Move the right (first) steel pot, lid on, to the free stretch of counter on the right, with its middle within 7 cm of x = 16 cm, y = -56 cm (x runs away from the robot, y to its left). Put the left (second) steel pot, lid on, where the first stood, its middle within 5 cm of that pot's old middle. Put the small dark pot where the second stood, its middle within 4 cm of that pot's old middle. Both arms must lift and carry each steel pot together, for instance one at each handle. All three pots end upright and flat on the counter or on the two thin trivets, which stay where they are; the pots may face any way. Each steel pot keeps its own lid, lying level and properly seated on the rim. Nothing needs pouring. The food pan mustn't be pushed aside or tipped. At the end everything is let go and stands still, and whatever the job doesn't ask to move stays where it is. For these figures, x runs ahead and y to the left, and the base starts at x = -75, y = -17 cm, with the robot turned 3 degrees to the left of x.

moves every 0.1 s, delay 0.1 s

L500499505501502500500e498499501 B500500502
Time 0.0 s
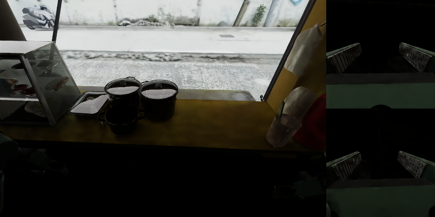C538 R611649314502596529600498498087e617636267 L392649336499596528600501500086e384631280 E500537

L500495517503506501500e491496503
L500490532507512501500e483492506
L500485545510517501500e476488508
L499479552511519502500e472484510
L499473555513520502500e469480511
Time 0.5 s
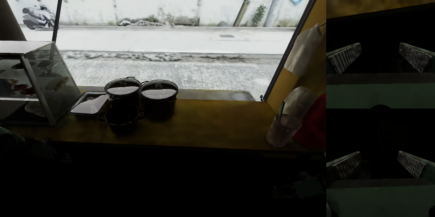C538 R611649314502596529600498498087e617636267 L393642355506591540597504475086e376626282 E500537

L498468555514519501500e468479508
L497465552514517500500e469478507
L496463547514515500500e472478505
L494464538513512500500e476481503
L494470527511508500500e482486501
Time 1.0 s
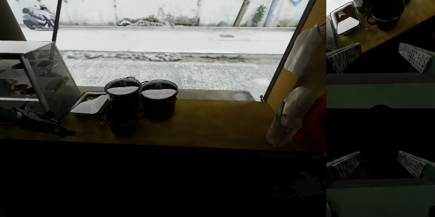C538 R611649314502596529600498498087e617636267 L392624381522578559585515449086e362616286 E500537

L496482516506504500500e490492500
L498494506e496496501
hold
hold
hold
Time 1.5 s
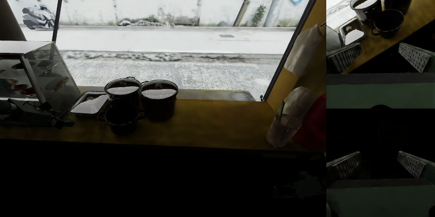C538 R611649314502596529600498498087e617636267 L391619385524575562583518447086e358613286 E500537

hold
hold
B505500498
B510500496
B515501494
B519501492
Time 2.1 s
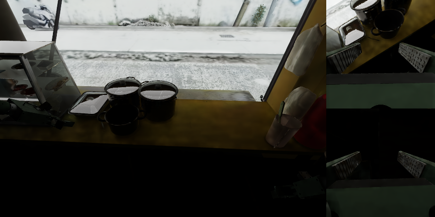C538 R611649315502596529600498498087e617636267 L391619386524575562583518447086e358613288 E500537

B520501492
B520501491
B520501491
B519501492
B519501491
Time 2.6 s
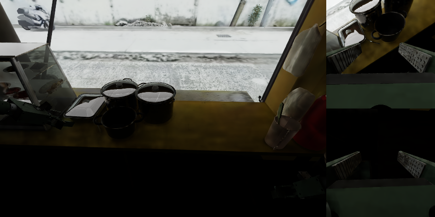C537 R613650315503596529600498497087e619637267 L393620386524575562583518446086e360613288 E500537

B519501491
B519501491
B520501491
B520500492
B520500492
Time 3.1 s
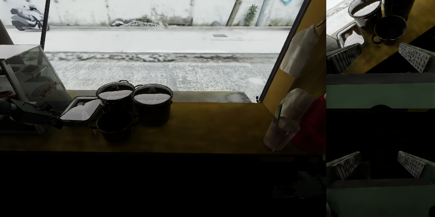C537 R611649315503596529600498497087e616636267 L391619386524575562583518446086e357613288 E500537

B520500491
B519500491
B519500491
B519500491
B519500492
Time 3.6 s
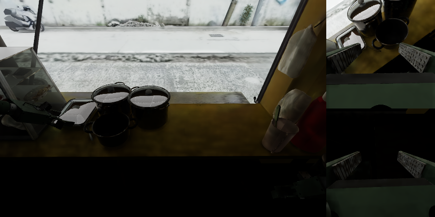C538 R613654313503596529600498497087e618641265 L393624386524575562582518446086e359617287 E500537

B520500492
B520500491
B520500491
B520500491
B519499492
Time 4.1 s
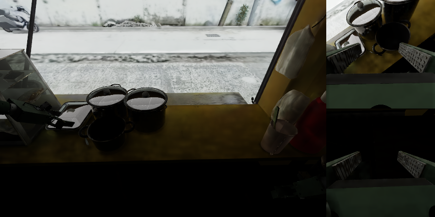C537 R606649315503596529600498497087e612635268 L387618388524575562582518446086e353612290 E500537

B519499491
B519499491
B520500491
B520500491
B520500492
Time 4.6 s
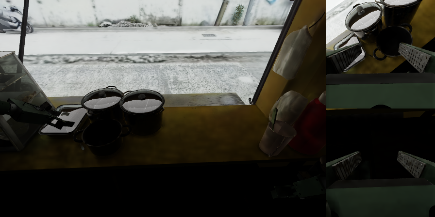C537 R612651318503596529600498497087e617638271 L392621391524575562582518446086e358614292 E500537

B520500492
B519500491
B519500491
B519500491
B520500491
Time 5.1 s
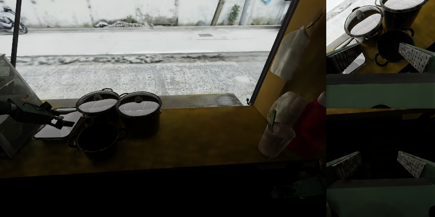C538 R612651316503596529600498497087e618637268 L392620388524575562583518446086e359614289 E500537

B520500492
B520499492
B520499491
B519499491
B519500491
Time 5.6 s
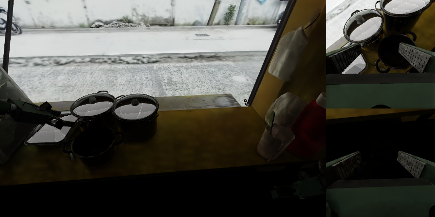C539 R614655311503596529600498496087e619641263 L394624385524575562582518446086e360618286 E500537

B519500491
B520500491
B520500491
B520500491
B520500491
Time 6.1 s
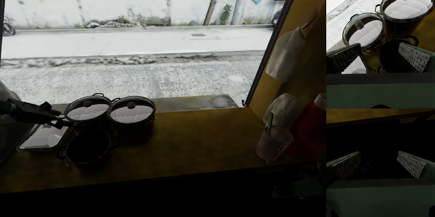C538 R613649312503596529600498497087e618635264 L393618385524575562582518446086e359612287 E500537

B520500491
B520500492
B520500492
B519500491
B519500491
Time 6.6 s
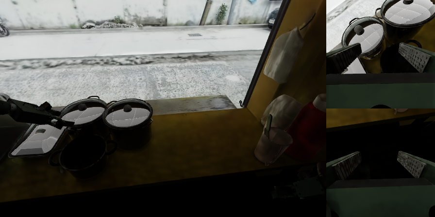C537 R612649315502596529600498497087e618636267 L392619386524575562583518447086e358613287 E500537

B519500491
B519499491
B520499492
B520500492
B520500491
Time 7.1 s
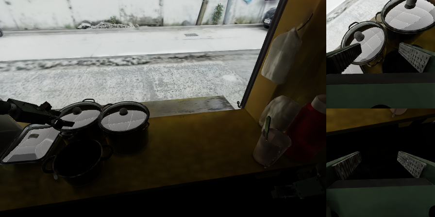C538 R608646318503596529600498497087e614633270 L389616390524575562582518446086e355609292 E500537

B520500491
B520500491
B520500491
B519500491
B519500491
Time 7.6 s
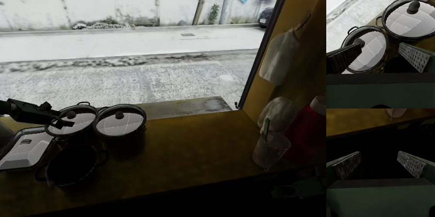C538 R615649316502596529600498498087e620636268 L394619387524575562583518447086e361612288 E500537

B519500492
B519500492
B520500492
B520500491
B520500491
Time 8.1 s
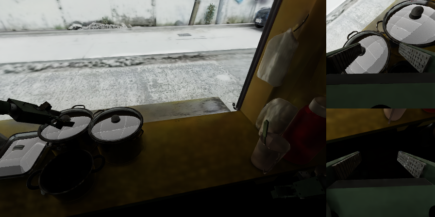C537 R611650315502596529600498498087e617637268 L391620386524575562583518447086e358614287 E500537

B520500491
B520500491
B520500491
B520500491
B520500491
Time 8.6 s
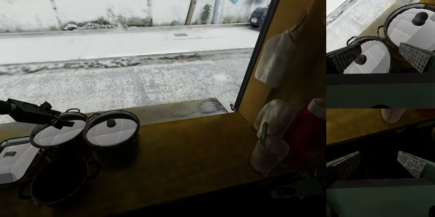C537 R608652318502596529600498497087e613639271 L387622390524575562583518447086e354616291 E500537

B519500492
B519500492
B519500492
B514499494
B510499496
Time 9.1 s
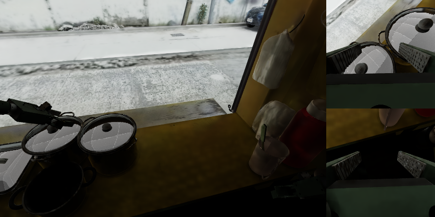C538 R612650314503596529600498496087e618637266 L393620388525575562582518446086e358614288 E500537

B505499498
hold
hold
hold
R497500502e500500501
R489501509500497502500e498499504
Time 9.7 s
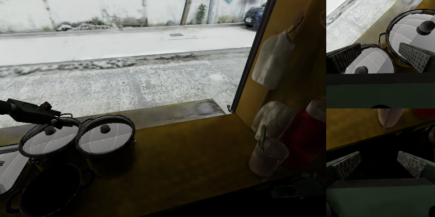C537 R611649314502596529600499498087e618635266 L393619386524575562582518446086e359613288 E500537

R477502518500494504500e496498507
R465504525499492505500e495496511
R454505529498491507500e493494515
R443505531497489509500e491492518
R432505531497488511500e490491520
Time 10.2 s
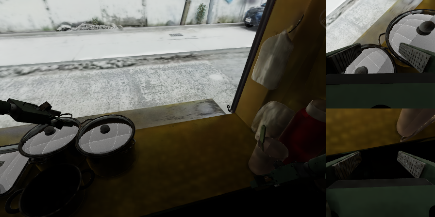C537 R591651327486596526599511513087e615633272 L393619386524575562582518446086e359613287 E500537

R424505528495489513500e489489521
R419503523493489514500e488487523
R415500518492490516500e487486523
R412498513490493517500e487485522
R413494508489495518500e487483522
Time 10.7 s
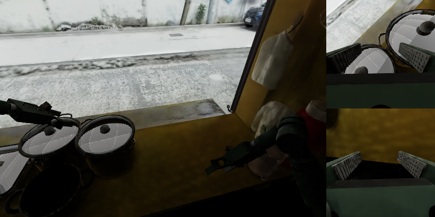C537 R545652339455589509587541527087e609626284 L393619386524575562582518446086e359613287 E500537

R417490506487497518500e487482521
R422486506486500518500e486481521
R428482508486503517500e486481519
R435480511485505516500e486480519
R443479515485507514500e487480517
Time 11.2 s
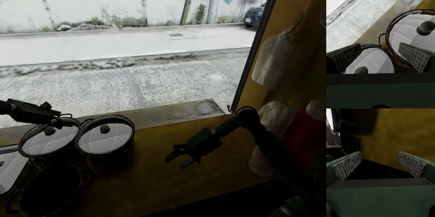C537 R501643345425566489565575508087e601616295 L393619386524575562582518446086e359613287 E500537

R451480520486509513500e488481515
R459481523487510511500e490483512
R468483524488511509500e491484511
R475486524490510508500e493487508
R482489522492508506500e493489507
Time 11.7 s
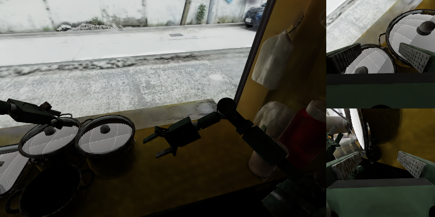C537 R483634357413549491549585481087e597608301 L393619386524575562582518446086e359613287 E500537

R488492517495506504500e495491505
R493496510497504502500e498496502
R498499504e499499501
hold
hold
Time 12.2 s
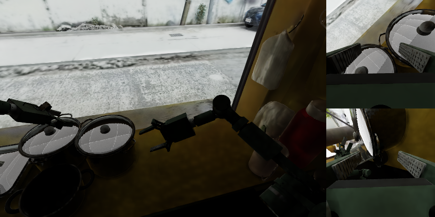C537 R480632362411545495545586474087e594605302 L393619386524575562582518446086e359613287 E500537

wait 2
R498501500500500500460 L501504504501500500460
R496502500500500501460 L503509508501500500460
R495502499501499501460 L503511508500500500460
R495503499500499500468 L503510509500500500467
R496502500500500500488 L502508507500500500487
R496501500 L502508506
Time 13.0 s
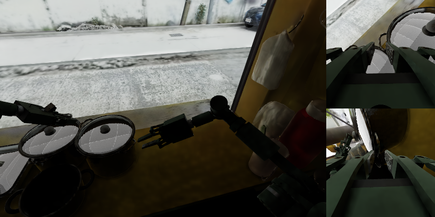C537 R478633362411544494544586474026e593605302 L394623390524574563582518446025e361614287 E500537

R496502500 L503509508
R496503500 L503510509
R495503500e491502498 L503510509
R496502500e491502497 L502508507501500500500
R494502499 L502508506
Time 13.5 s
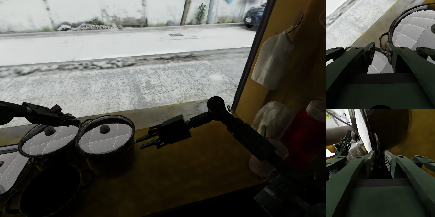C537 R475634362411544494544586474026e589605302 L396629395524574563582519447025e363616287 E500537

R492504499 L503510507
R490505499 L504510509
R490504499 L504510509
R491504499 L504510509
R492504499 L503510508
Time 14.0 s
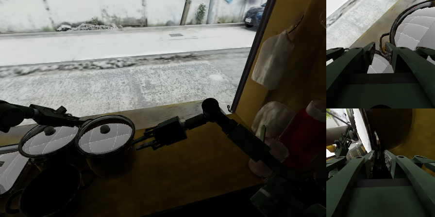C537 R471636361411544494544586474026e586604301 L397633399524573563582519447025e364617287 E500537

R493504499 L503510508
R493503499 L503510508
R495502499 L502506505
R496502499 L502505504
R495503500 L503506505
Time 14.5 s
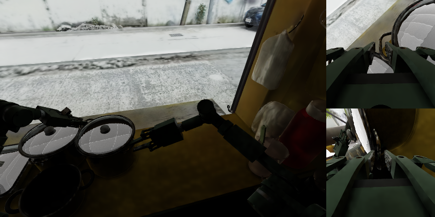C537 R468638361411544494544586474026e584603301 L399638402524573563582519447025e366618288 E500537

R495502500 L503506505
R497501500500500500475 L502503503500500500475
R500500500500500500475 L501501500500500500475
R501496500500500500484 L500495500500500500484
R500491500500500500493e496500499 L501491499500501500491
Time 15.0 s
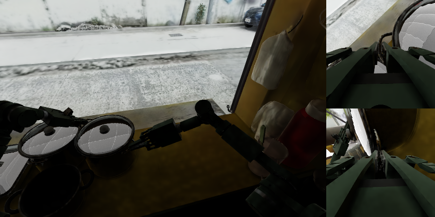C537 R467638360411545494544586474009e583603301 L399639403524574563583518447009e367617288 E500537

R502488500501500500493e498502499 L503487501500501500491
R503486500500500500493 L506486501500501500491
R505486500 L507486501
R505487500 L506487501
R502494500 L504493501
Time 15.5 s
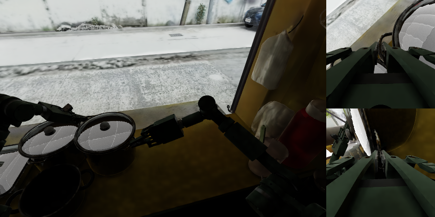C537 R469631360411545494545585474009e583603301 L401632404525574563583518446009e367615291 E500537

Re500504498 L502497501
hold
hold
hold
hold
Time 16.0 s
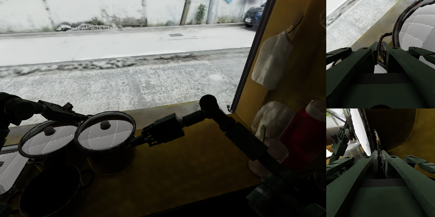C537 R469631360411545494545585474009e584604301 L402632404525574563583518446009e368614292 E500537

R505498499500501501493 L506499500501502500491
R510498498500502501493 L512499501
R512499499 L515499501
R512499499500502500493 L515498501500502501491
R512499499 L514498501
R512499499 L514499501
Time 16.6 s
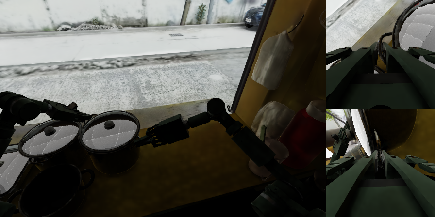C537 R475630359410544497544586473009e589609299 L409631404526574563581519444009e370614293 E500537

R512498499500501500493 L514499501500502500491
R512498498 L515498501
R512499498500502500493 L515498501
R512499499e506511493 L514498501500502500491
R512499499500502500493 L514498501
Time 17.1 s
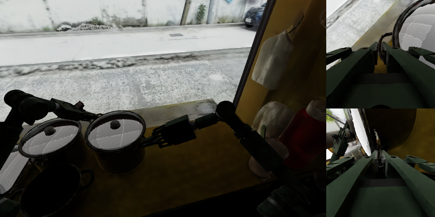C537 R481630358411545498543586472009e594613297 L416630405528574562580518443009e373614296 E500537

R512498499 L514498501
R512499498 L514499501500502500491
R512499499500501500493 L514499501
R512499499500502500493 L514499501
R512499499 L515499501500502500491
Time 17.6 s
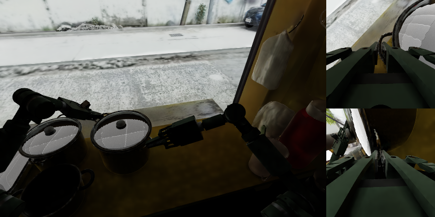C537 R487629357411545501543586471009e598616294 L424630405529574561579518441009e377613298 E500537

R512499499500502500493 L514499500
R512499499 L514498501
R512500499 L514499501501502500491
R512500499500501500493 L514500501
R512500499 L514500500
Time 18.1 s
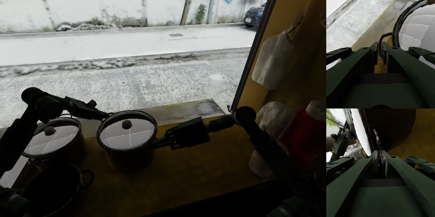C537 R494629356411545502542586470009e602619292 L431630405531573561577518439009e380613299 E500537

R513500499500502500493 L515500500500502501491
R513500499 L515500501
R512500499 L514500501
R512500499500502501493 L514500501500502500491
R512500499 L514499501
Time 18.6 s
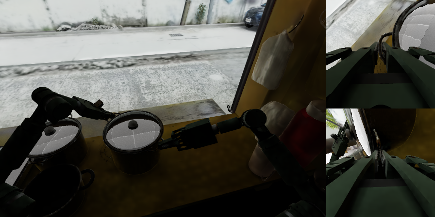C537 R500629355411545504541586469009e607621290 L438630405532574560576518437009e384612301 E500537

R512500500 L514499501
R513500500500501500493 L515500500500501500491
R513500499 L515500500
R512500499500502500493 L514499501500502500491
R512500499 L514499501
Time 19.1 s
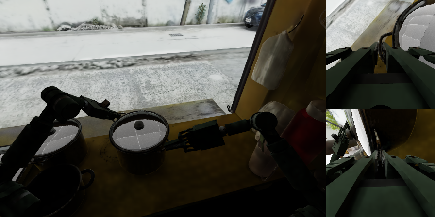C537 R506629354411544506540586468009e611623287 L446630406533574559575518436009e388611302 E500537

R513500499 L514499501
R513500500500501500493 L515500500500502500491
R512500500 L515500500
R512500499501502500493 L514500501
R512500499 L514499501501501501491
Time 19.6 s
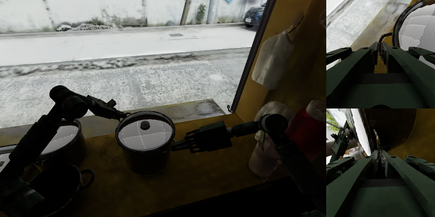C537 R513629353411544508540586468009e615625284 L453630406534574558573518434009e392610304 E500537

R513500499 L514499500501501500491
R513499500500501500493 L515500500500502500491
R513500500 L515500500
R513500500 L514499500
R513500500500502500493 L514500500
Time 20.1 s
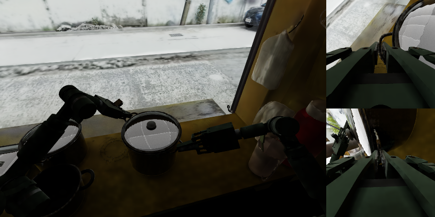C537 R519629352411544509539586467009e619626282 L461630406535574558572518433009e396609305 E500537

R512500499 L514500501500502500491
R512500499 L515500501
R513500500 L515499500
R513500500 L514499500
R513500499500501500493 L514499500501501500491
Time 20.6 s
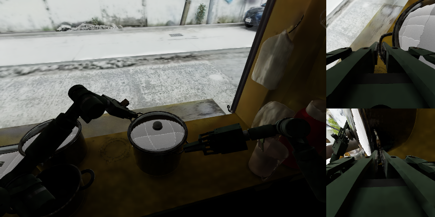C537 R526629351411544510539586467009e622627279 L468630406535574557571518432009e401608306 E500537

R513500499 L515499500
R513500500500502500493 L515500500500502500491
R513500500 L514500500
R513500500 L514500500
R514500500 L515500500
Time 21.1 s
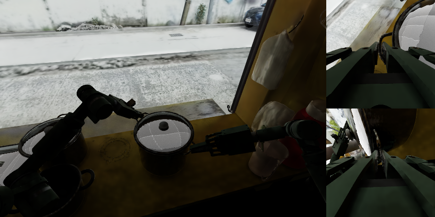C537 R533629350411545512538586466009e626627277 L476630406537574557570518431009e405607307 E500537

R514500500 L515499500
R513500500500501500493 L514499500500501500491
R512500500 L514499500
R513500500 L514499500
R514500500501501500493 L515499500500501500491
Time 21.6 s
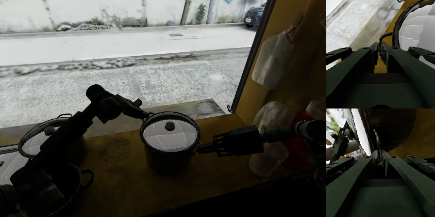C537 R540629350411545513538586465009e630627275 L483630406537574556570518431009e409605307 E500537

R514500499 L515500500
R513500499 L515500499
R513500500500501500493 L514500499501501500491
R513500500 L514499500
R514500500 L514500500
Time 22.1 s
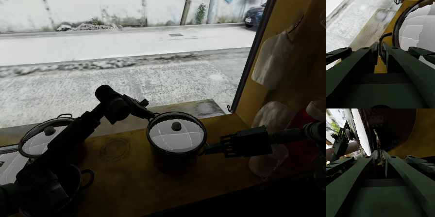C537 R546629349412545514538586465009e633627273 L490630406538573556569518430009e414603308 E500537

R514501500 L515500500
R514501500 L515501500500501500491
R514501500 L514501499
R513501500 L514500499
R513501500500501500493 L514501500
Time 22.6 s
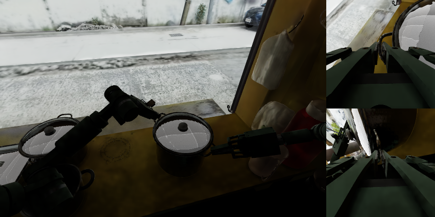C537 R553630348412544514538586465009e637626271 L498630406538574556568518429009e419601308 E500537

R514502500 L515501500
R514502500 L515501499500501500491
R514502500 L514501499
R514502500 L514501499
R514502500 L515501499
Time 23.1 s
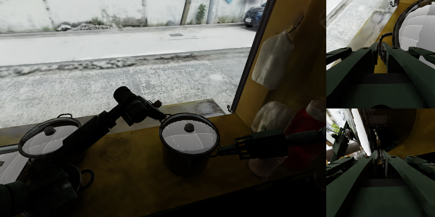C537 R561631348412544514537586465009e640626269 L505631405539574556568518429009e424598307 E500537

R514502501 L515501500
R514502501 L514501500
R514502500 L514501499
R514503500 L514502499
R514503500 L514503499
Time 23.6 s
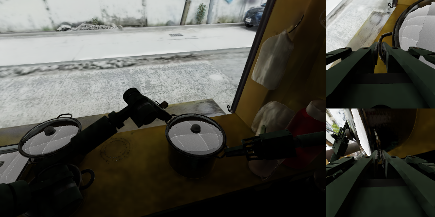C537 R568632347412544514537586465009e642625268 L512633405539574556568518429009e428595307 E500537

R514503500 L515502499
R514503500 L514502499e504489503
R514503500 L514502499e503489504
R514503501 L513502500
R514503501 L514503499
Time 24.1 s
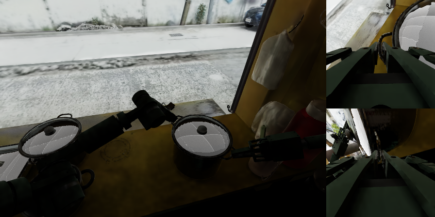C537 R575634347412544514537586465009e645624266 L520634405539574556568518429009e432592307 E500537

R514503500 L514503499
R508507500 L508507499
R502512501 L503511500
R500510501 L501510500e496499503
R500507500 L500507499e495498503
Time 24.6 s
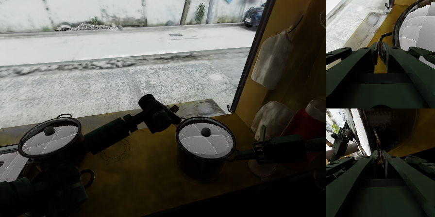C537 R579638347412545514538586465009e646624265 L523639404539574556568518429009e434590307 E500537

R500505501 L500504500
R500504501 L501504500
R501502501500501500517 L501502500500501501514
R501502500500501500517 L501500499500501501514
R501502500500501499516 L501500499500501500513
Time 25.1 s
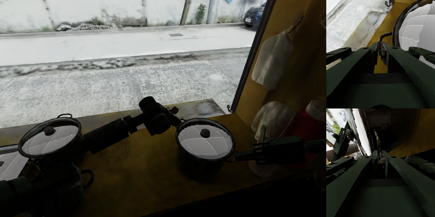C537 R578639347412544515537586465019e645625265 L524639404539574556567519428018e433590307 E500537

R500501500500500500506
hold
hold
hold
R503498497 L498496497
R506496495 L495491494
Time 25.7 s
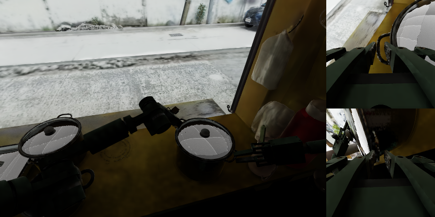C537 R579639347412544515537586465024e646625264 L523639404539574555567519428021e433591307 E500537

R507495494 L494490493
R506495494 L495491493
R506493495500500500506 L495491492
R507491495500500500506 L494490492
R507491494500500500505 L495490493
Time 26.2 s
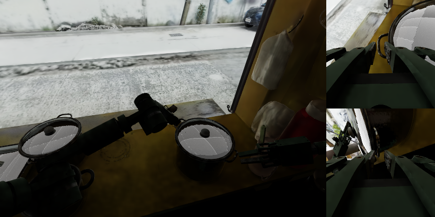C537 R582635344412544515537586465028e648625261 L520633400539574555567519428021e430593308 E500537

R506491494 L495491493
R504490496500508500500 L496491495500500500507
R503490497500516500500 L498491497500500500507
R502491494500517500500 L499490497500500500506
R502491494500517500500 L499490497
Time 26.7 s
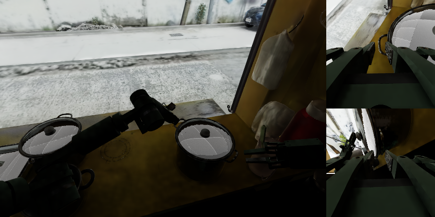C537 R584629342416544532529586459028e650627250 L518628397539574555567519428026e428593309 E500537

R502491495500517499500 L499490498
R501491495499516500500 L499490498
R501491495500516500500 L499490498
R502491495500517500500 L498490498
R502490494500517500500 L498490498
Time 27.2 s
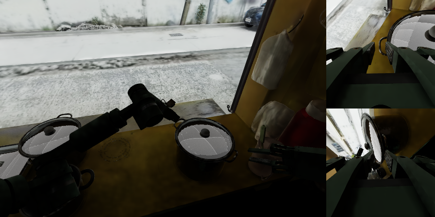C537 R586624340431544557515586451028e648630232 L518623396539574555567519428027e428591309 E500537

R501490495500517500500 L499490498
R500495497500509500500 L500494498
R499499498 L500498499
hold
hold
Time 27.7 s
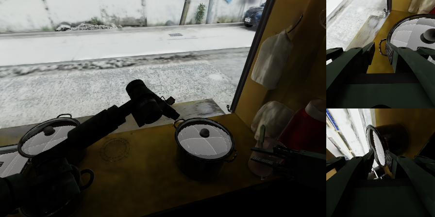C537 R586621339440544567507586450028e643632224 L517620395539574555567519428027e427590310 E500537

hold
B498505498
B496509496
B494514494
B493516494
B492517493
B492517493
B491517493
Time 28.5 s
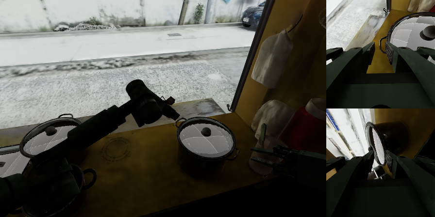C538 R583623339440544566508586450028e642634225 L514622395539574555567519428027e425593309 E500537

B491517493
B491517493
B491517493
B492517493
B492516493
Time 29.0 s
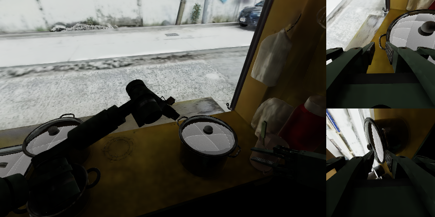C538 R582621339440544566508586450028e641632225 L513620395539574556567519428027e424590309 E500537

B491516493
B491516493
B491517493
B491517493
B491517493
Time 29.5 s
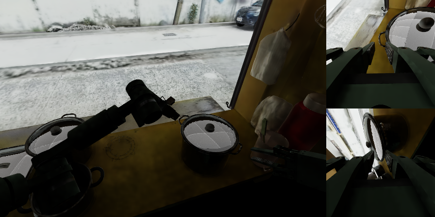C538 R584617339440544566508586450028e643628225 L515616395539574555567519428027e426586310 E500537

B491517493
B491517493
B492517493
B492517493
B492516493
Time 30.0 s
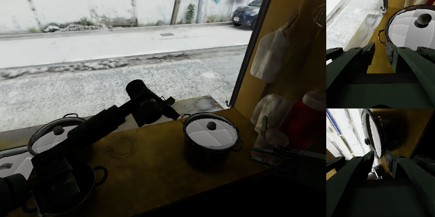C538 R584622339439544566508586450028e643633226 L514621395538574556568519429027e426592308 E500537

B491516493
B491516493
B491517492
B491517492
B491517493
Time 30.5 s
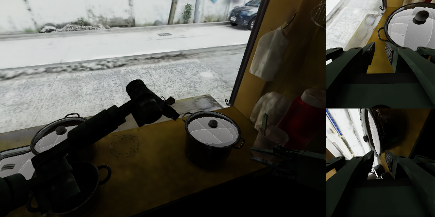C538 R580623339440544566508586450028e639634225 L511622395539574556567519428027e422592309 E500537

B491517493
B491517493
B492517493
B492516493
B492516493
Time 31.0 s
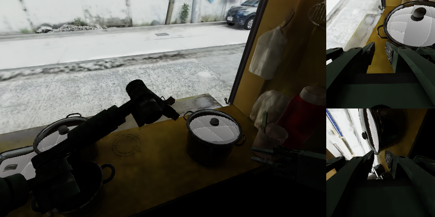C538 R583622339439544566508586450028e642633225 L514621395538574556568519429027e425592309 E500537

B491516493
B491517493
B491517493
B491517493
B491517493
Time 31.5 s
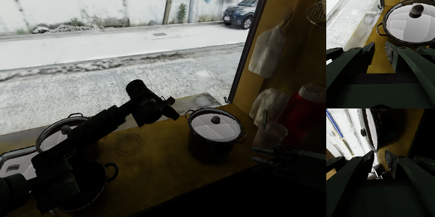C537 R582622338439544566508586450028e641633224 L513621394538574556568519429027e424592308 E500537

B491516493
B492516493
B492516493
B492517492
B492517492
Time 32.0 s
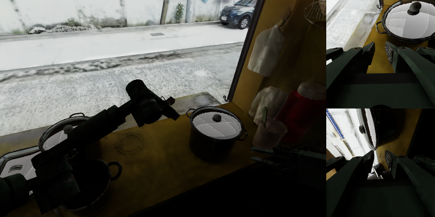C538 R583619338440544566508586450028e642630224 L514618394538574556567519429027e425589308 E500537

B491517493
B492517493
B492517493
B492517493
B492517493
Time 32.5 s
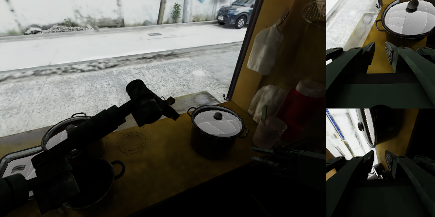C538 R583622339439544566508586450028e642634225 L514622395538574556568519429027e425592309 E500537

B492517493
B492517493
B492517493
B492517493
B492517493
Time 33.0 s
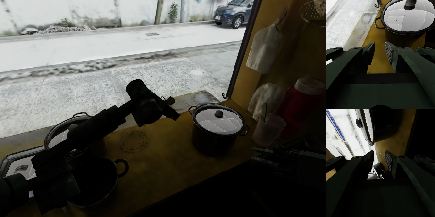C538 R589622342439544566508586450028e648633228 L519621397538574556568519429027e431592311 E500537

B493517493
B493517493
B493517492
B493517493
B493517493
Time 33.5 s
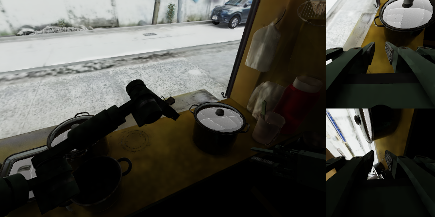C537 R582621340440544566508586450028e640633226 L513621396539574555567519428027e424591310 E500537

B493518493
B493518493
B493518493
B493518493
B495513494
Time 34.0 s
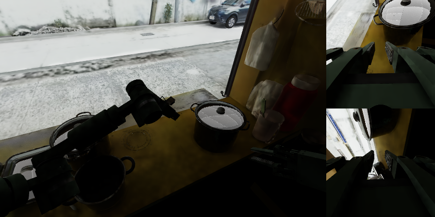C537 R584623338440544567507586450028e642634224 L516622395539574555567519428027e426592310 E500537

B497508497
hold
hold
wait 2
L498500502e499501500
L491501506500500501500e497501501
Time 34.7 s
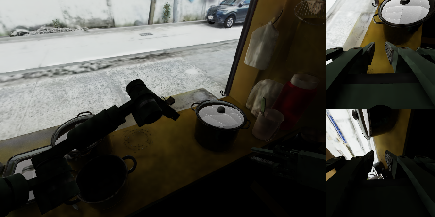C537 R585621340439544566508586450028e645632227 L516620396538574556568519429027e427591310 E500537

L481502512500500502500e494501502
L471502517501500503500e491502502
L463502521501500504500e489502503
L455503524500500505500e487500504
L447503525500501506500e485499504
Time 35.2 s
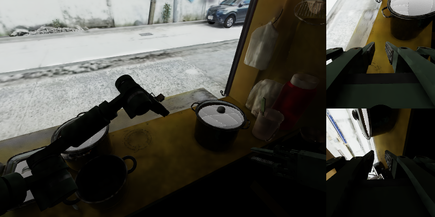C537 R585621340439544566508586450028e645632227 L499622406533576556566524429027e422592311 E500537

L440503526500501506500e483500504
L435504525499501506500e482500504
L431504523499502506500e481499503
L427503521499502506500e479500503
L425504518499502505500e478500502
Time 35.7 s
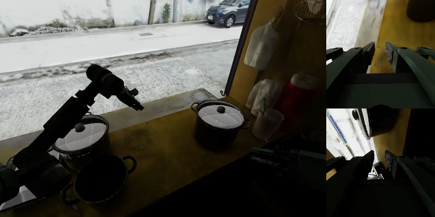C537 R585621340439544566508586450028e645632227 L463624418526580554559531426027e412592312 E500537

L424503514499503505500e478500502
L424503510500504504500e478500501
L427503506500504503500e478501500
L428504502500504503500e478499500
L432502499500504502500e479498500
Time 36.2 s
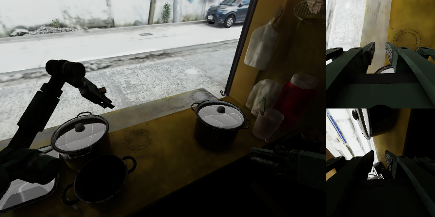C537 R585621340439544566508586450028e645632227 L423626423524582552550535421027e400592313 E500537

L436502496501505501500e481497499
L441501495502505501500e482498499
L447501493502504501500e482497499
L453500492502504500500e484497499
L459500492502505500500e486497499
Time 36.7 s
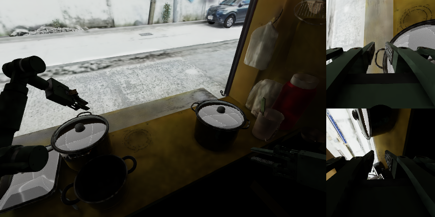C537 R585621340439544566508586450028e645632227 L393627420527581552542538418027e391591312 E500537

L465500492502504500500e488497499
L471499492502503500500e490499498
L478499494502503500500e492500498
L485500496e495500499
L491500497501501500500e498501499
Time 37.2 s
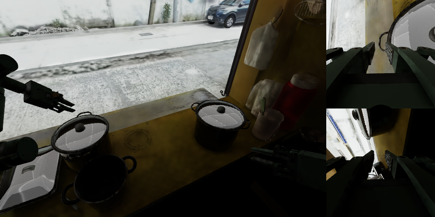C537 R585621340439544566508586450028e645632227 L379627416530580552536541416027e386590312 E500537

L497500499e500502499
hold
hold
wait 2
R498501502499500501500e499501502
R492503506498501503500e497503506
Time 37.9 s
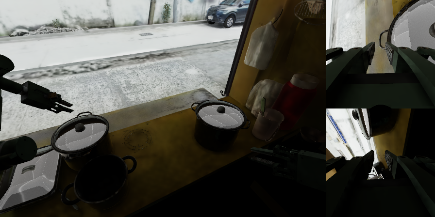C537 R585622340439544566508586449028e644633228 L378627416531579553536542416027e385590312 E500537

R485506512497501506500e493505510
R477509517495501508500e490507516
R468510522493501510500e487508522
R458511526493501511500e483509526
R448513527492501511500e479508530
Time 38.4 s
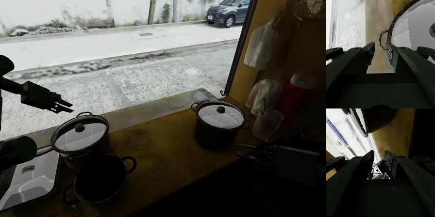C537 R571626351434541563493580441028e638636237 L378627416531579553536542416027e385590312 E500537

R438514527491500511500e477507534
R428513526491499510500e474505539
R419512523491498509500e470503542
R412509519492497507500e468499543
R406507513494496505500e466495545
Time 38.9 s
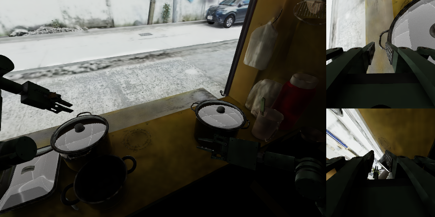C537 R531633364426538555480566428028e623637257 L378627416531579553536542416027e385590312 E500537

R402505506496495503500e464491544
R401503500497495501500e462487543
R403502494500494499500e461483542
R407500488503493498500e461479538
R412500483505493497500e461476535
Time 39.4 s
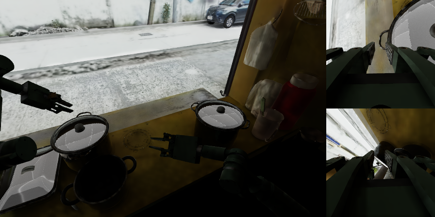C537 R479635363420539546487564424028e604630279 L378627416531579553536542416027e385590311 E500537

R419501481507493496500e461474531
R427501479509493495500e462472527
R436501479510493495500e464472523
R444502480511493495500e467472518
R452503482511494494500e469473514
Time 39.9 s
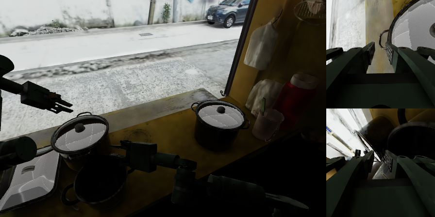C537 R441636353418538542502576435028e585616292 L378627416531579553536542416027e385590311 E500537

R461503484511494495500e473475511
R468502487511494496500e477478508
R475503490509495496500e480482505
R481502492507496497500e484485503
R487501495506497497500e489489502
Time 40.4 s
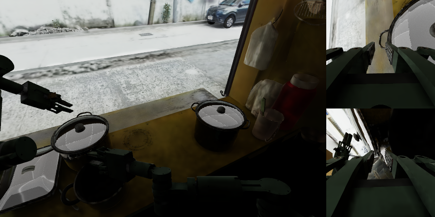C537 R424638346417537541514586450028e573606297 L378627416531579553536542416027e385590311 E500537

R493501498504498498500e493494501
R497500499e498498500
hold
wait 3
R497501501 L501504503
R494502503 L503509507
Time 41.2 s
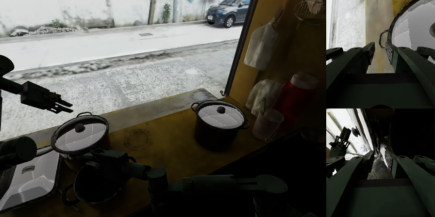C537 R423638346416537540516587453028e570604297 L378627416531579553536542417027e385590312 E500537

R493502503 L504511508501501501500
R493502503 L504511508
R493502503e491504492 L504511507500501501500
R494502503e491505491 L504510507e495503498
R493504502 L504510507e494504498
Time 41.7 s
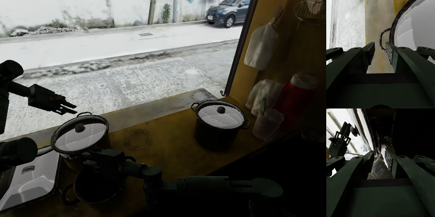C537 R419639348417537540516587453028e566603294 L380633421530579553534543416027e385590311 E500537

R491504503 L503512506
R491504504 L504511507
R491504504 L505511507
R492504504 L505510507
R492503503 L504511507
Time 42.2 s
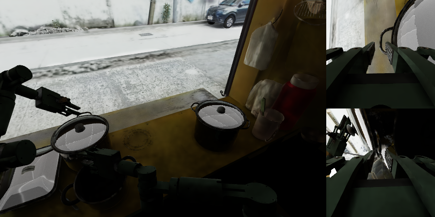C537 R415641350416537540516587453028e560603291 L382639424530579553534543416027e384590311 E500537

R492503503 L504511507
R493503503 L504510507e495500499
R496502502 L503505504e494502499
R496502501499500500494 L501506502500500501495
R495502502499500500494 L502508504501500501495
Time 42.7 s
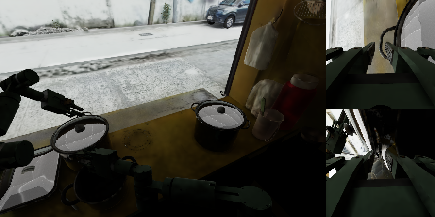C537 R411643351416538540516586452028e555601288 L384643427530579553534543417026e383589312 E500537

R496501502500500500495 L503507504500501500495
R498501501501500500479 L502504501500501500477
R500501500501500500480 L500500500500500500478
R500496499500500500489 L500495500500500500488
R500490499500500500493 L500489500500500500489
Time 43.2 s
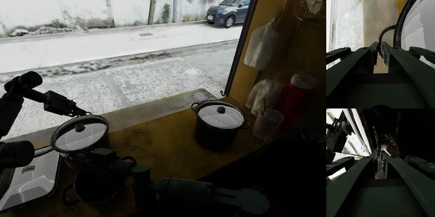C537 R411642351417538540516586452009e554599288 L385644428530580553534543416011e383588312 E500537

R502487502500499500492 L501487502501499500489
R505487503500499500492 L502486502501499500489e496500500
R507487503 L503487502e495498500
R507487503500498500492 L502488502500499501490
R503492502 L501491502
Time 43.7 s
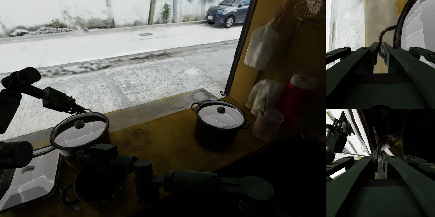C537 R413636352416538539516586452009e557597293 L386639428529580553535543417011e382588312 E500537

R501497502e501503499 L501495502
Re500506497 L500498501
hold
hold
hold
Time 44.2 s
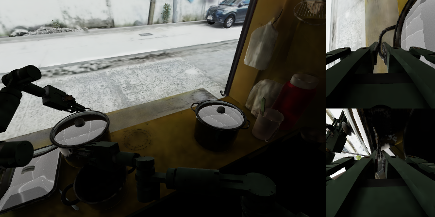C537 R413636353416538538517586452009e558596294 L386638428528580553535543417011e382587312 E500537

hold
hold
hold
hold
R505500502 L503499501500499500490
R510499504500498500492 L505499503500498500490
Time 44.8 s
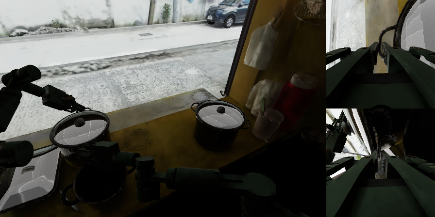C537 R414635353416538538517586452009e560596295 L386637428528580554535543417011e383587312 E500537

R513498505500497500492 L506499503500497499490
R514498506500497500492 L506498503500497500490
R513498505e515500509 L506499503500497500490
R512498505501498500492e514501508 L506498503
R512498505500497501492 L506499502500497500490
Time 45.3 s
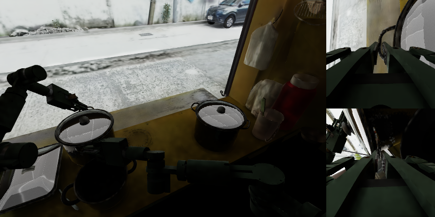C537 R422634356414538534519586453009e568594302 L390636430526579555540543419011e386589312 E500537

R513498506 L506498502500497500490e501506499
R513499505500498500493 L506499502500497500490e499505499
R513499505500497500493 L506500502500497500490
R513498506500497500493 L506499502500497500490
R513498506 L506499502500497500490
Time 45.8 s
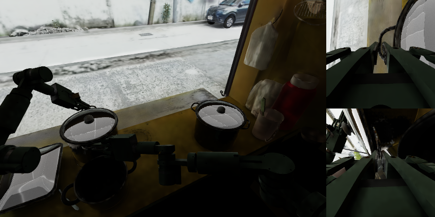C537 R428634358412537530521586454009e575591306 L393636431523579556543543421011e387590312 E500537

R513499505500498500493 L507500502
R513500505500497500492 L507500502500497499490
R513499505 L506500502500497500490
R513499505499497499492 L507501502500497500490
R513499505500496500492 L507500502500497500490
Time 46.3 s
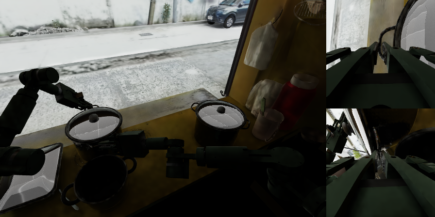C537 R435634361411538527523586455009e582589309 L397635432521579557547543423011e390591312 E500537

R512499505499497501492 L507500502
R512499505499498500492 L507500502500497500490
R513498505499498500493 L507500501500497500490
R513499505500498501493e509522494 L508501501500497499490e501503499
R512499505500498501492e507525492 L508500501
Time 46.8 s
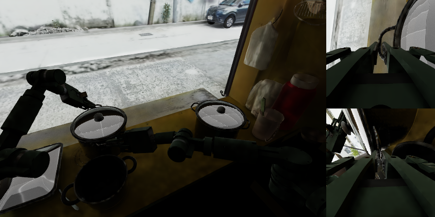C537 R442634363410538522526586457009e586591309 L401635433518579558550543425011e393592312 E500537

R512499504499498501493 L507501501500498500490
R513499504499498501493 L508501501500497500490
R513499505 L508500501
R513499505500498500493e504514494 L508500501500498500490
R513500504e502516493 L509500501500497500490
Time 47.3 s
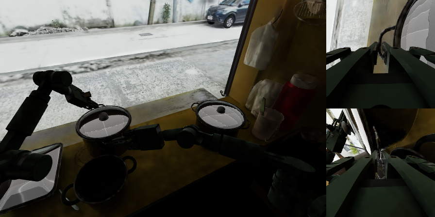C537 R450634366409538518528586458009e591599307 L405635433516579559553543427011e396594312 E500537

R512499504500499501493 L509501501
R513499504500498501493 L509501501500498499490
R513499504 L508500501500497500490
R513499504499498500493 L509500501
R513500503e501509496 L510500501500498500490
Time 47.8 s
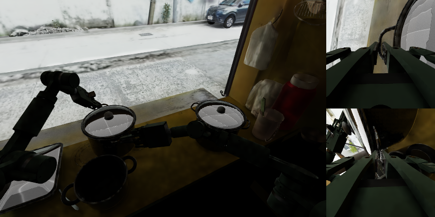C537 R456634368409538515529586458009e593602305 L410636434514579559555543429011e399594312 E500537

R513499504500499500493e502511494 L510500501
R513499503500499501493 L510501501500498499490
R513499503500498501493 L510501501
R512499503 L509500501500498500490
R513499503 L510500501
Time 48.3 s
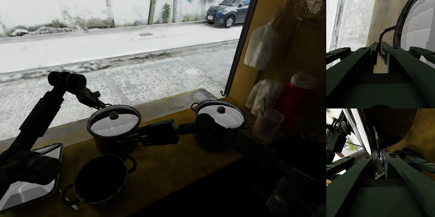C537 R463634369408537513530586459009e595605304 L415636434512579560557543430011e402594312 E500537

R514499503500499500493 L511500501500498500490
R513500503e501506497 L511500501
R513499503500498500493e500507496 L511499501500498500490
R513499502 L511500501
R512499502 L511500501
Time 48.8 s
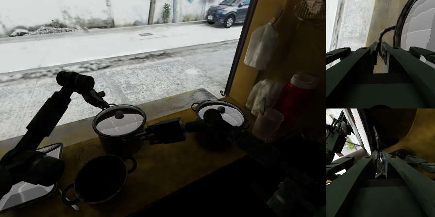C537 R471634371408538510531586460009e598607303 L421636434511580560559543432011e406593312 E500537

R513500501 L511501500500499499490
R513501501500499500493 L512502501
R513502502 L512503501500498500490
R513502502e503507496 L512502501
R514502501e503508495 L513503501
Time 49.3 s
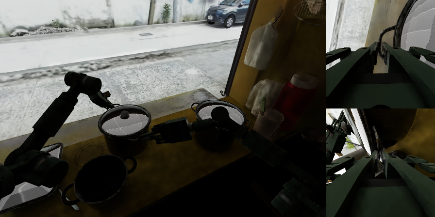C537 R478635372408538510532586460009e602608303 L427637435510580560560543433011e409593312 E500537

R512502500500499501493 L512503501
R512503500 L512503500
R513504500 L513504500
R513504500 L513505501
R512504500 L513505501
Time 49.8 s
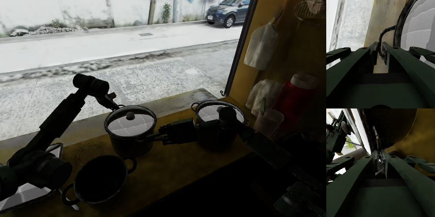C537 R485637372408538509532586460009e605610301 L434639435510580560560543433011e413592312 E500537

R512504500 L513505500
R513504500 L513505500
R511503500 L510504501
R504506500e497507496 L505506501
R500509499e493507495 L501509500
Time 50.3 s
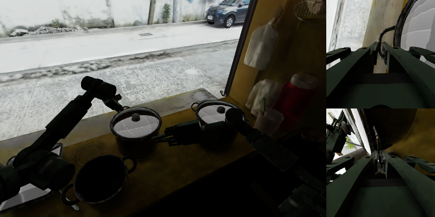C537 R491641372408538509531586460009e608612299 L440642435510579560560543433011e415592312 E500537

R499508499 L499509499
R499506499 L500507500
R499504499 L500505501
R500503500 L500505500
R500502500500500500517 L500503499500499500514
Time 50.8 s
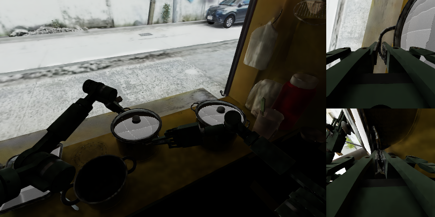C537 R490643372408537509531587461009e606614298 L439644435510579560560543433011e415593311 E500537

R500501499499500500517 L499502499500499500512
R500500499499500500515 L500502500500500500511
R500500500500500500505 L500503499
L499502499
L499502499
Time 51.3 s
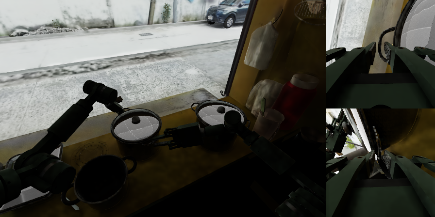C537 R490643372408537509531586461024e607614298 L440644435510579561560544433021e415594311 E500537

hold
R502499496 L499496497
R505496494 L498491493
R506496493 L498489492
R505496493 L498490493
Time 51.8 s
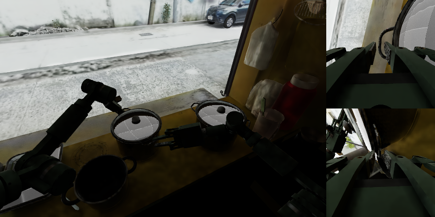C537 R492642370408537509531587461024e609615297 L439641433510579560560544433021e415595310 E500537

R505494494500500500506 L499490493
R506491494500500500506 L499489492
R506491493500500500505 L499489492
R505491494 L499490492
R505490495500500500538 L500489494500500500523
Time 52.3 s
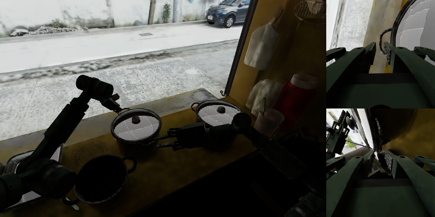C537 R494637367408537509531587461028e613616296 L438635429510579560560544433021e416597309 E500537

R504489495500500500538e502503497 L500488496500500500523
R504489496499500500528e502503497 L500486496500500500518
R503488496499500500509 L500486496500500500505
R503488496 L500487497
R504488496 L500487497
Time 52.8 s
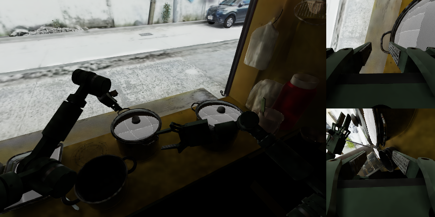C537 R496631364408537508531586460065e616616295 L438629426509579560561543433043e416596310 E500537

R504488496 L500486497
R503491497 L500489497
R501496499 L501495499
hold
hold
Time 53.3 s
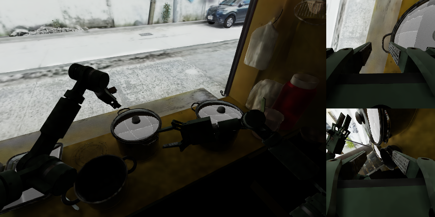C537 R498627363408538508531586460065e617616295 L438624425509579560561544433043e417595310 E500537

hold
L502500496499499499500e501501500
L507498486497497498500e502502499
L513497474495494497500e505503498
L518496462493491496500e507504497
L521495453492488495500e509504497
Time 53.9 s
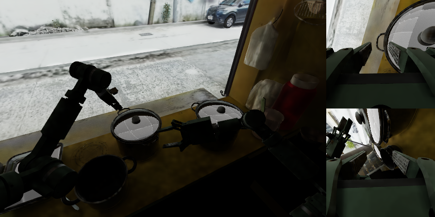C537 R498627363408538508531586460065e617616295 L443623414508583555569535436043e419596309 E500537

L521494446491487496500e510504496
L519494442491487497500e511504496
L515493443493486497500e511505495
L510494446494487498500e510505495
L506495453495490499500e508503496
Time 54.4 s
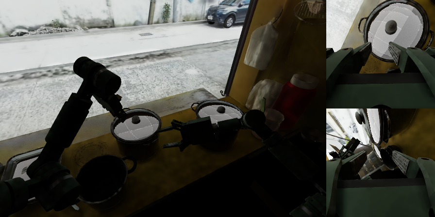C537 R498627363408538508531586460065e617616295 L451620384500591542585522453043e424598307 E500537

L504496465496492500500e506502497
L502498480498495500500e504501498
L501499493e501502499
hold
hold
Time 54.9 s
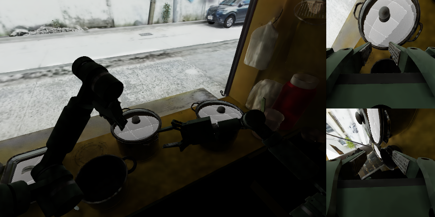C537 R498627363408538508531586460065e617616295 L452619374497592539589520459043e426599306 E500537

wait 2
L501503497e500503499
L504510489499496500500e501508496
L507520479498493500500e503514492
L510527469497491500500e505520487
L512532461496489499500e506523484
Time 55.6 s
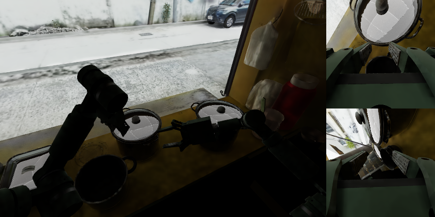C537 R498627363408538508531586460065e617616295 L455626366493593536593519468043e427604303 E500537

L514533456496489499500e506525481
L514532452497489499500e507526479
L513530451497489499500e507525477
L512526454497490498500e507522478
L510521460498492498500e505518481
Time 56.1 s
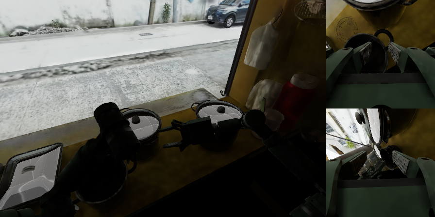C537 R498627363408538508531586460065e617616295 L461642341489595529598515488043e430615293 E500537

L507515469498494499500e504513485
L504509481499496499500e503507491
L502503493e501503496
hold
hold
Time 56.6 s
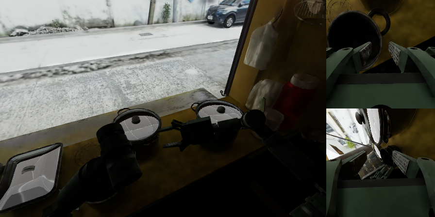C537 R498627363408538508531586460065e617616295 L463646332489596527599513494043e431620288 E500537

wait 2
L499506502
L499511504
L498513505
L497514505500501501500
L498510503
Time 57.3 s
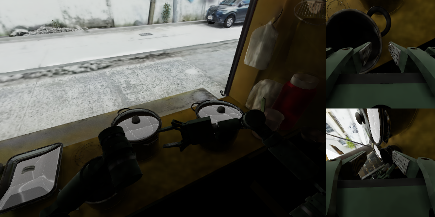C537 R498627363408538508531586460065e617616295 L463651334488596527599514493043e429622287 E500537

L498510503499500500494
L498513504500500500494
L498514504500500500495e499508491
L498514503e500508490
L499514502
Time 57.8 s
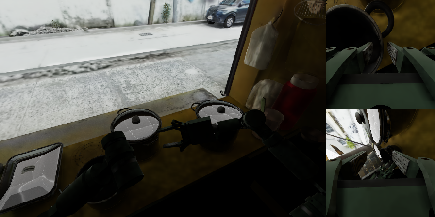C537 R498627363408538508531586460065e617616295 L462657336489596527599514493036e426625285 E500537

L498513503
L498512503500500500491
L498512503500500500491
L498508502500500501493e503505492
L499503501500500501473e506503493
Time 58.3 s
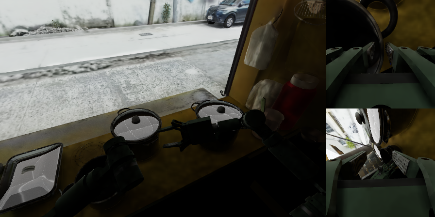C537 R498627363408538508531586460065e617616295 L461663338488596527599515493026e424627283 E500537

L501501499500500499474
L501500500500500499483
L500501500500500500490
L500500500500500500490
L500500500500500500490
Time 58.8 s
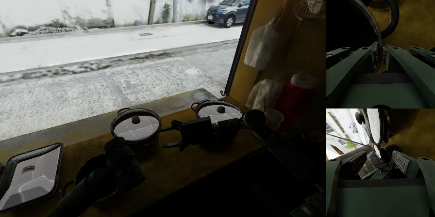C537 R498627363408538508531586460065e617616295 L461663338488596527599514493010e426628282 E500537

L500496500
L500492500
L499489500500501500490
L498487500500503500490
L498486501500503500490
L498486501500503500490
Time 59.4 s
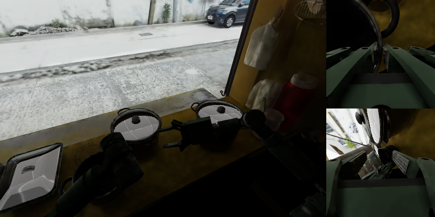C537 R498627363408538508531586460065e617616295 L460657338489596527599514490010e427626283 E500537

L498486501500503500490e506496502
L498488501500503500490e506497501
L499494500
hold
hold
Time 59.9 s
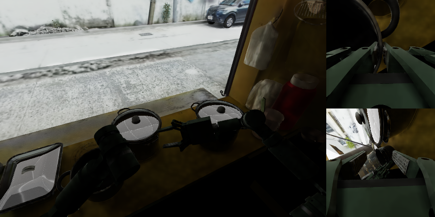C537 R498627363408538508531586460065e617616295 L459653338490596527598514487010e427625285 E500537

hold
L494498500500505500490
L489497500500511500490
L487497501501513500490
L486497501500512500490
L486497501500512500490
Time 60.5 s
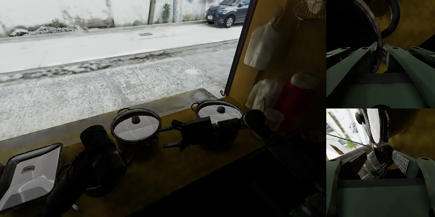C537 R498627363408538508531586460065e617616295 L454651338495596528594514469010e421626286 E500537

L487497502500512500490
L486499502500512500490
L486499503500511500490
L486500503500510500490e487504499
L487500503501510500490e486504498
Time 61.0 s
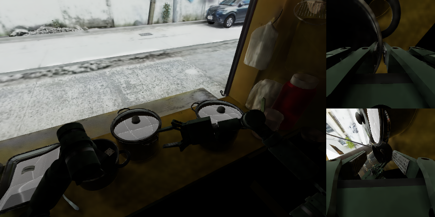C537 R498627363408538508531586460065e617616295 L447650339501596529585514449010e412627287 E500537

L487500502500510500490
L486500503500510500490
L486500505500508500490
L486500505500508500490
L487500505500508500490
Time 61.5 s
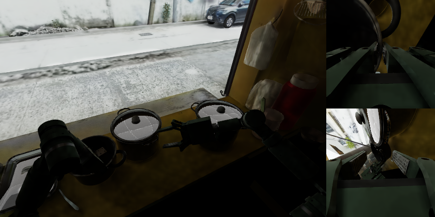C537 R498627363408538508531586460065e617616295 L440650341507596528574514434010e404628287 E500537

L487500505500508500490
L487500505500508500490
L487500505500508500490
L487500507500507500490
L487500508500506500490
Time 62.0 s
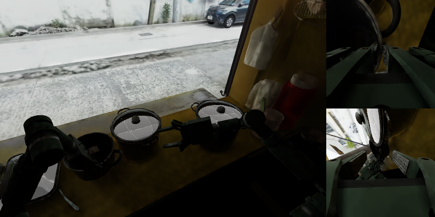C537 R498627363408538508531586460065e617616295 L434650343511596526563514424010e395627288 E500537

L488500507500506500490
L488500507501506500490
L488500508501505500490
L488500507500505500490
L489500508500505500490
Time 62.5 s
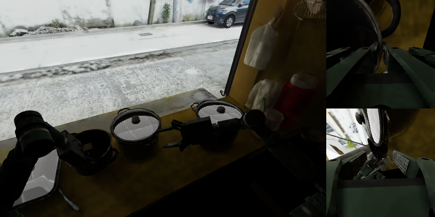C537 R498627363408538508531586460065e617616295 L427651347514596525554514417010e388626288 E500537

L489500510500504500490
L489500510500504500490
L489500510500504500490
L489500510500504500490
L490500509500503500490
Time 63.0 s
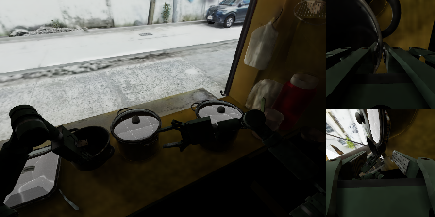C537 R498627363408538508531586460065e617616295 L422651352516596524547514413010e383624290 E500537

L491502510500502500490
L492503511
L492503511500501500490
L492503511
L492503511500502500490
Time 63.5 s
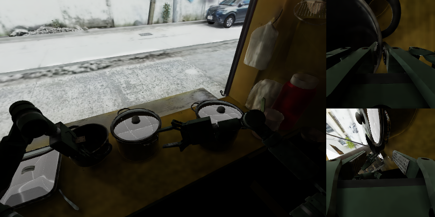C537 R498627363408538508531586460065e617616295 L417652358517596523545513412010e380622290 E500537

L492503511
L493506510
L495509509
L495510509
L495510509
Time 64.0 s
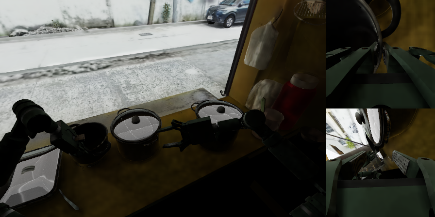C537 R498627363408538508531586460065e617616295 L414656363517596523543513411010e377620291 E500537

L495509509
L496507506
L498506503
L499508501
L500507500
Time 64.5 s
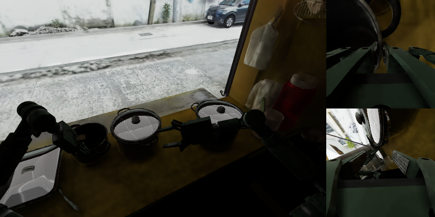C537 R498627363408538508531586460065e617616295 L413660366517596523544513411010e376621290 E500537

L500506500
L500505500
L500504500
L500502500500500500526
L500501500500500500526
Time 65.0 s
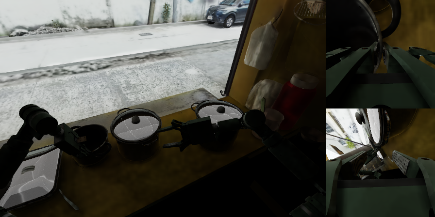C537 R498627363408538508531586460065e617616295 L413662366517596523544513411011e376622289 E500537

L500501500500500500524
L500501500500500500508
hold
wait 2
L499494498
L498488497
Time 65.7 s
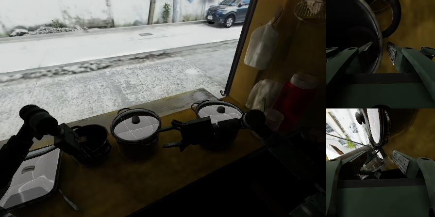C537 R498627363408538508531586460065e617616295 L413661365517596523543513411034e376621289 E500537

L497486498
L497487498
L498487497
L498487497
L499487498500500500540
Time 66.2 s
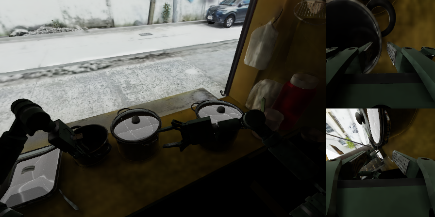C537 R498627363408538508531586460065e617616295 L411654364517596523543513411034e376619291 E500537

L499486499500500500540
L499485500501500500531
L500486500501500500511
L500486500
L500486500
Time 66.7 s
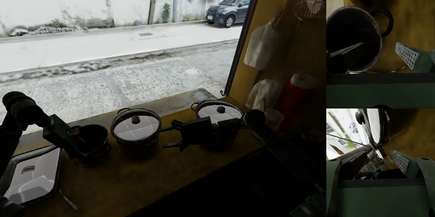C537 R498627363408538508531586460065e617616295 L411647363517596523543514411074e376616294 E500537

L500486499
L500487499
L500493500
L500498501
hold
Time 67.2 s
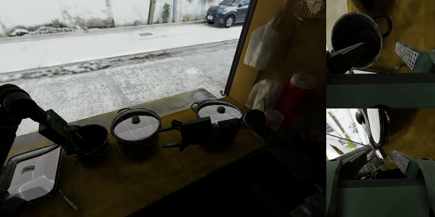C537 R498627363408538508531586460065e617616295 L410642363517596523543514411074e376614296 E500537

hold
hold
hold
hold
hold
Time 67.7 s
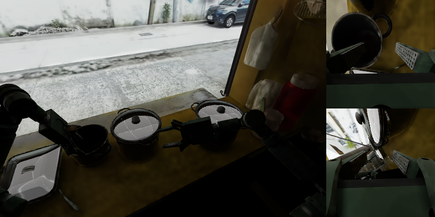C537 R498627363408538508531586460065e617616295 L410642363517596523543514411074e376614297 E500537

hold
hold
hold
hold
hold
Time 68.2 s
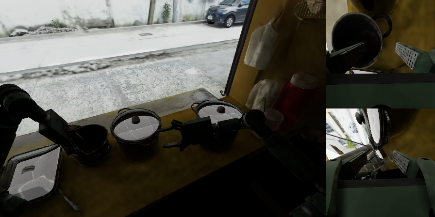C537 R498627363408538508531586460065e617616295 L410642363517596523543514411074e376614297 E500537

hold
hold
hold
hold
hold
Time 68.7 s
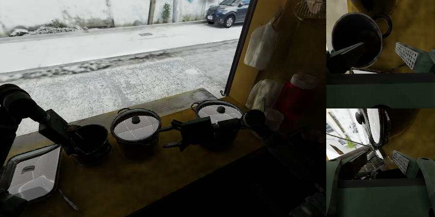C537 R498627363408538508531586460065e617616295 L410642363517596523543514411074e376614297 E500537

done
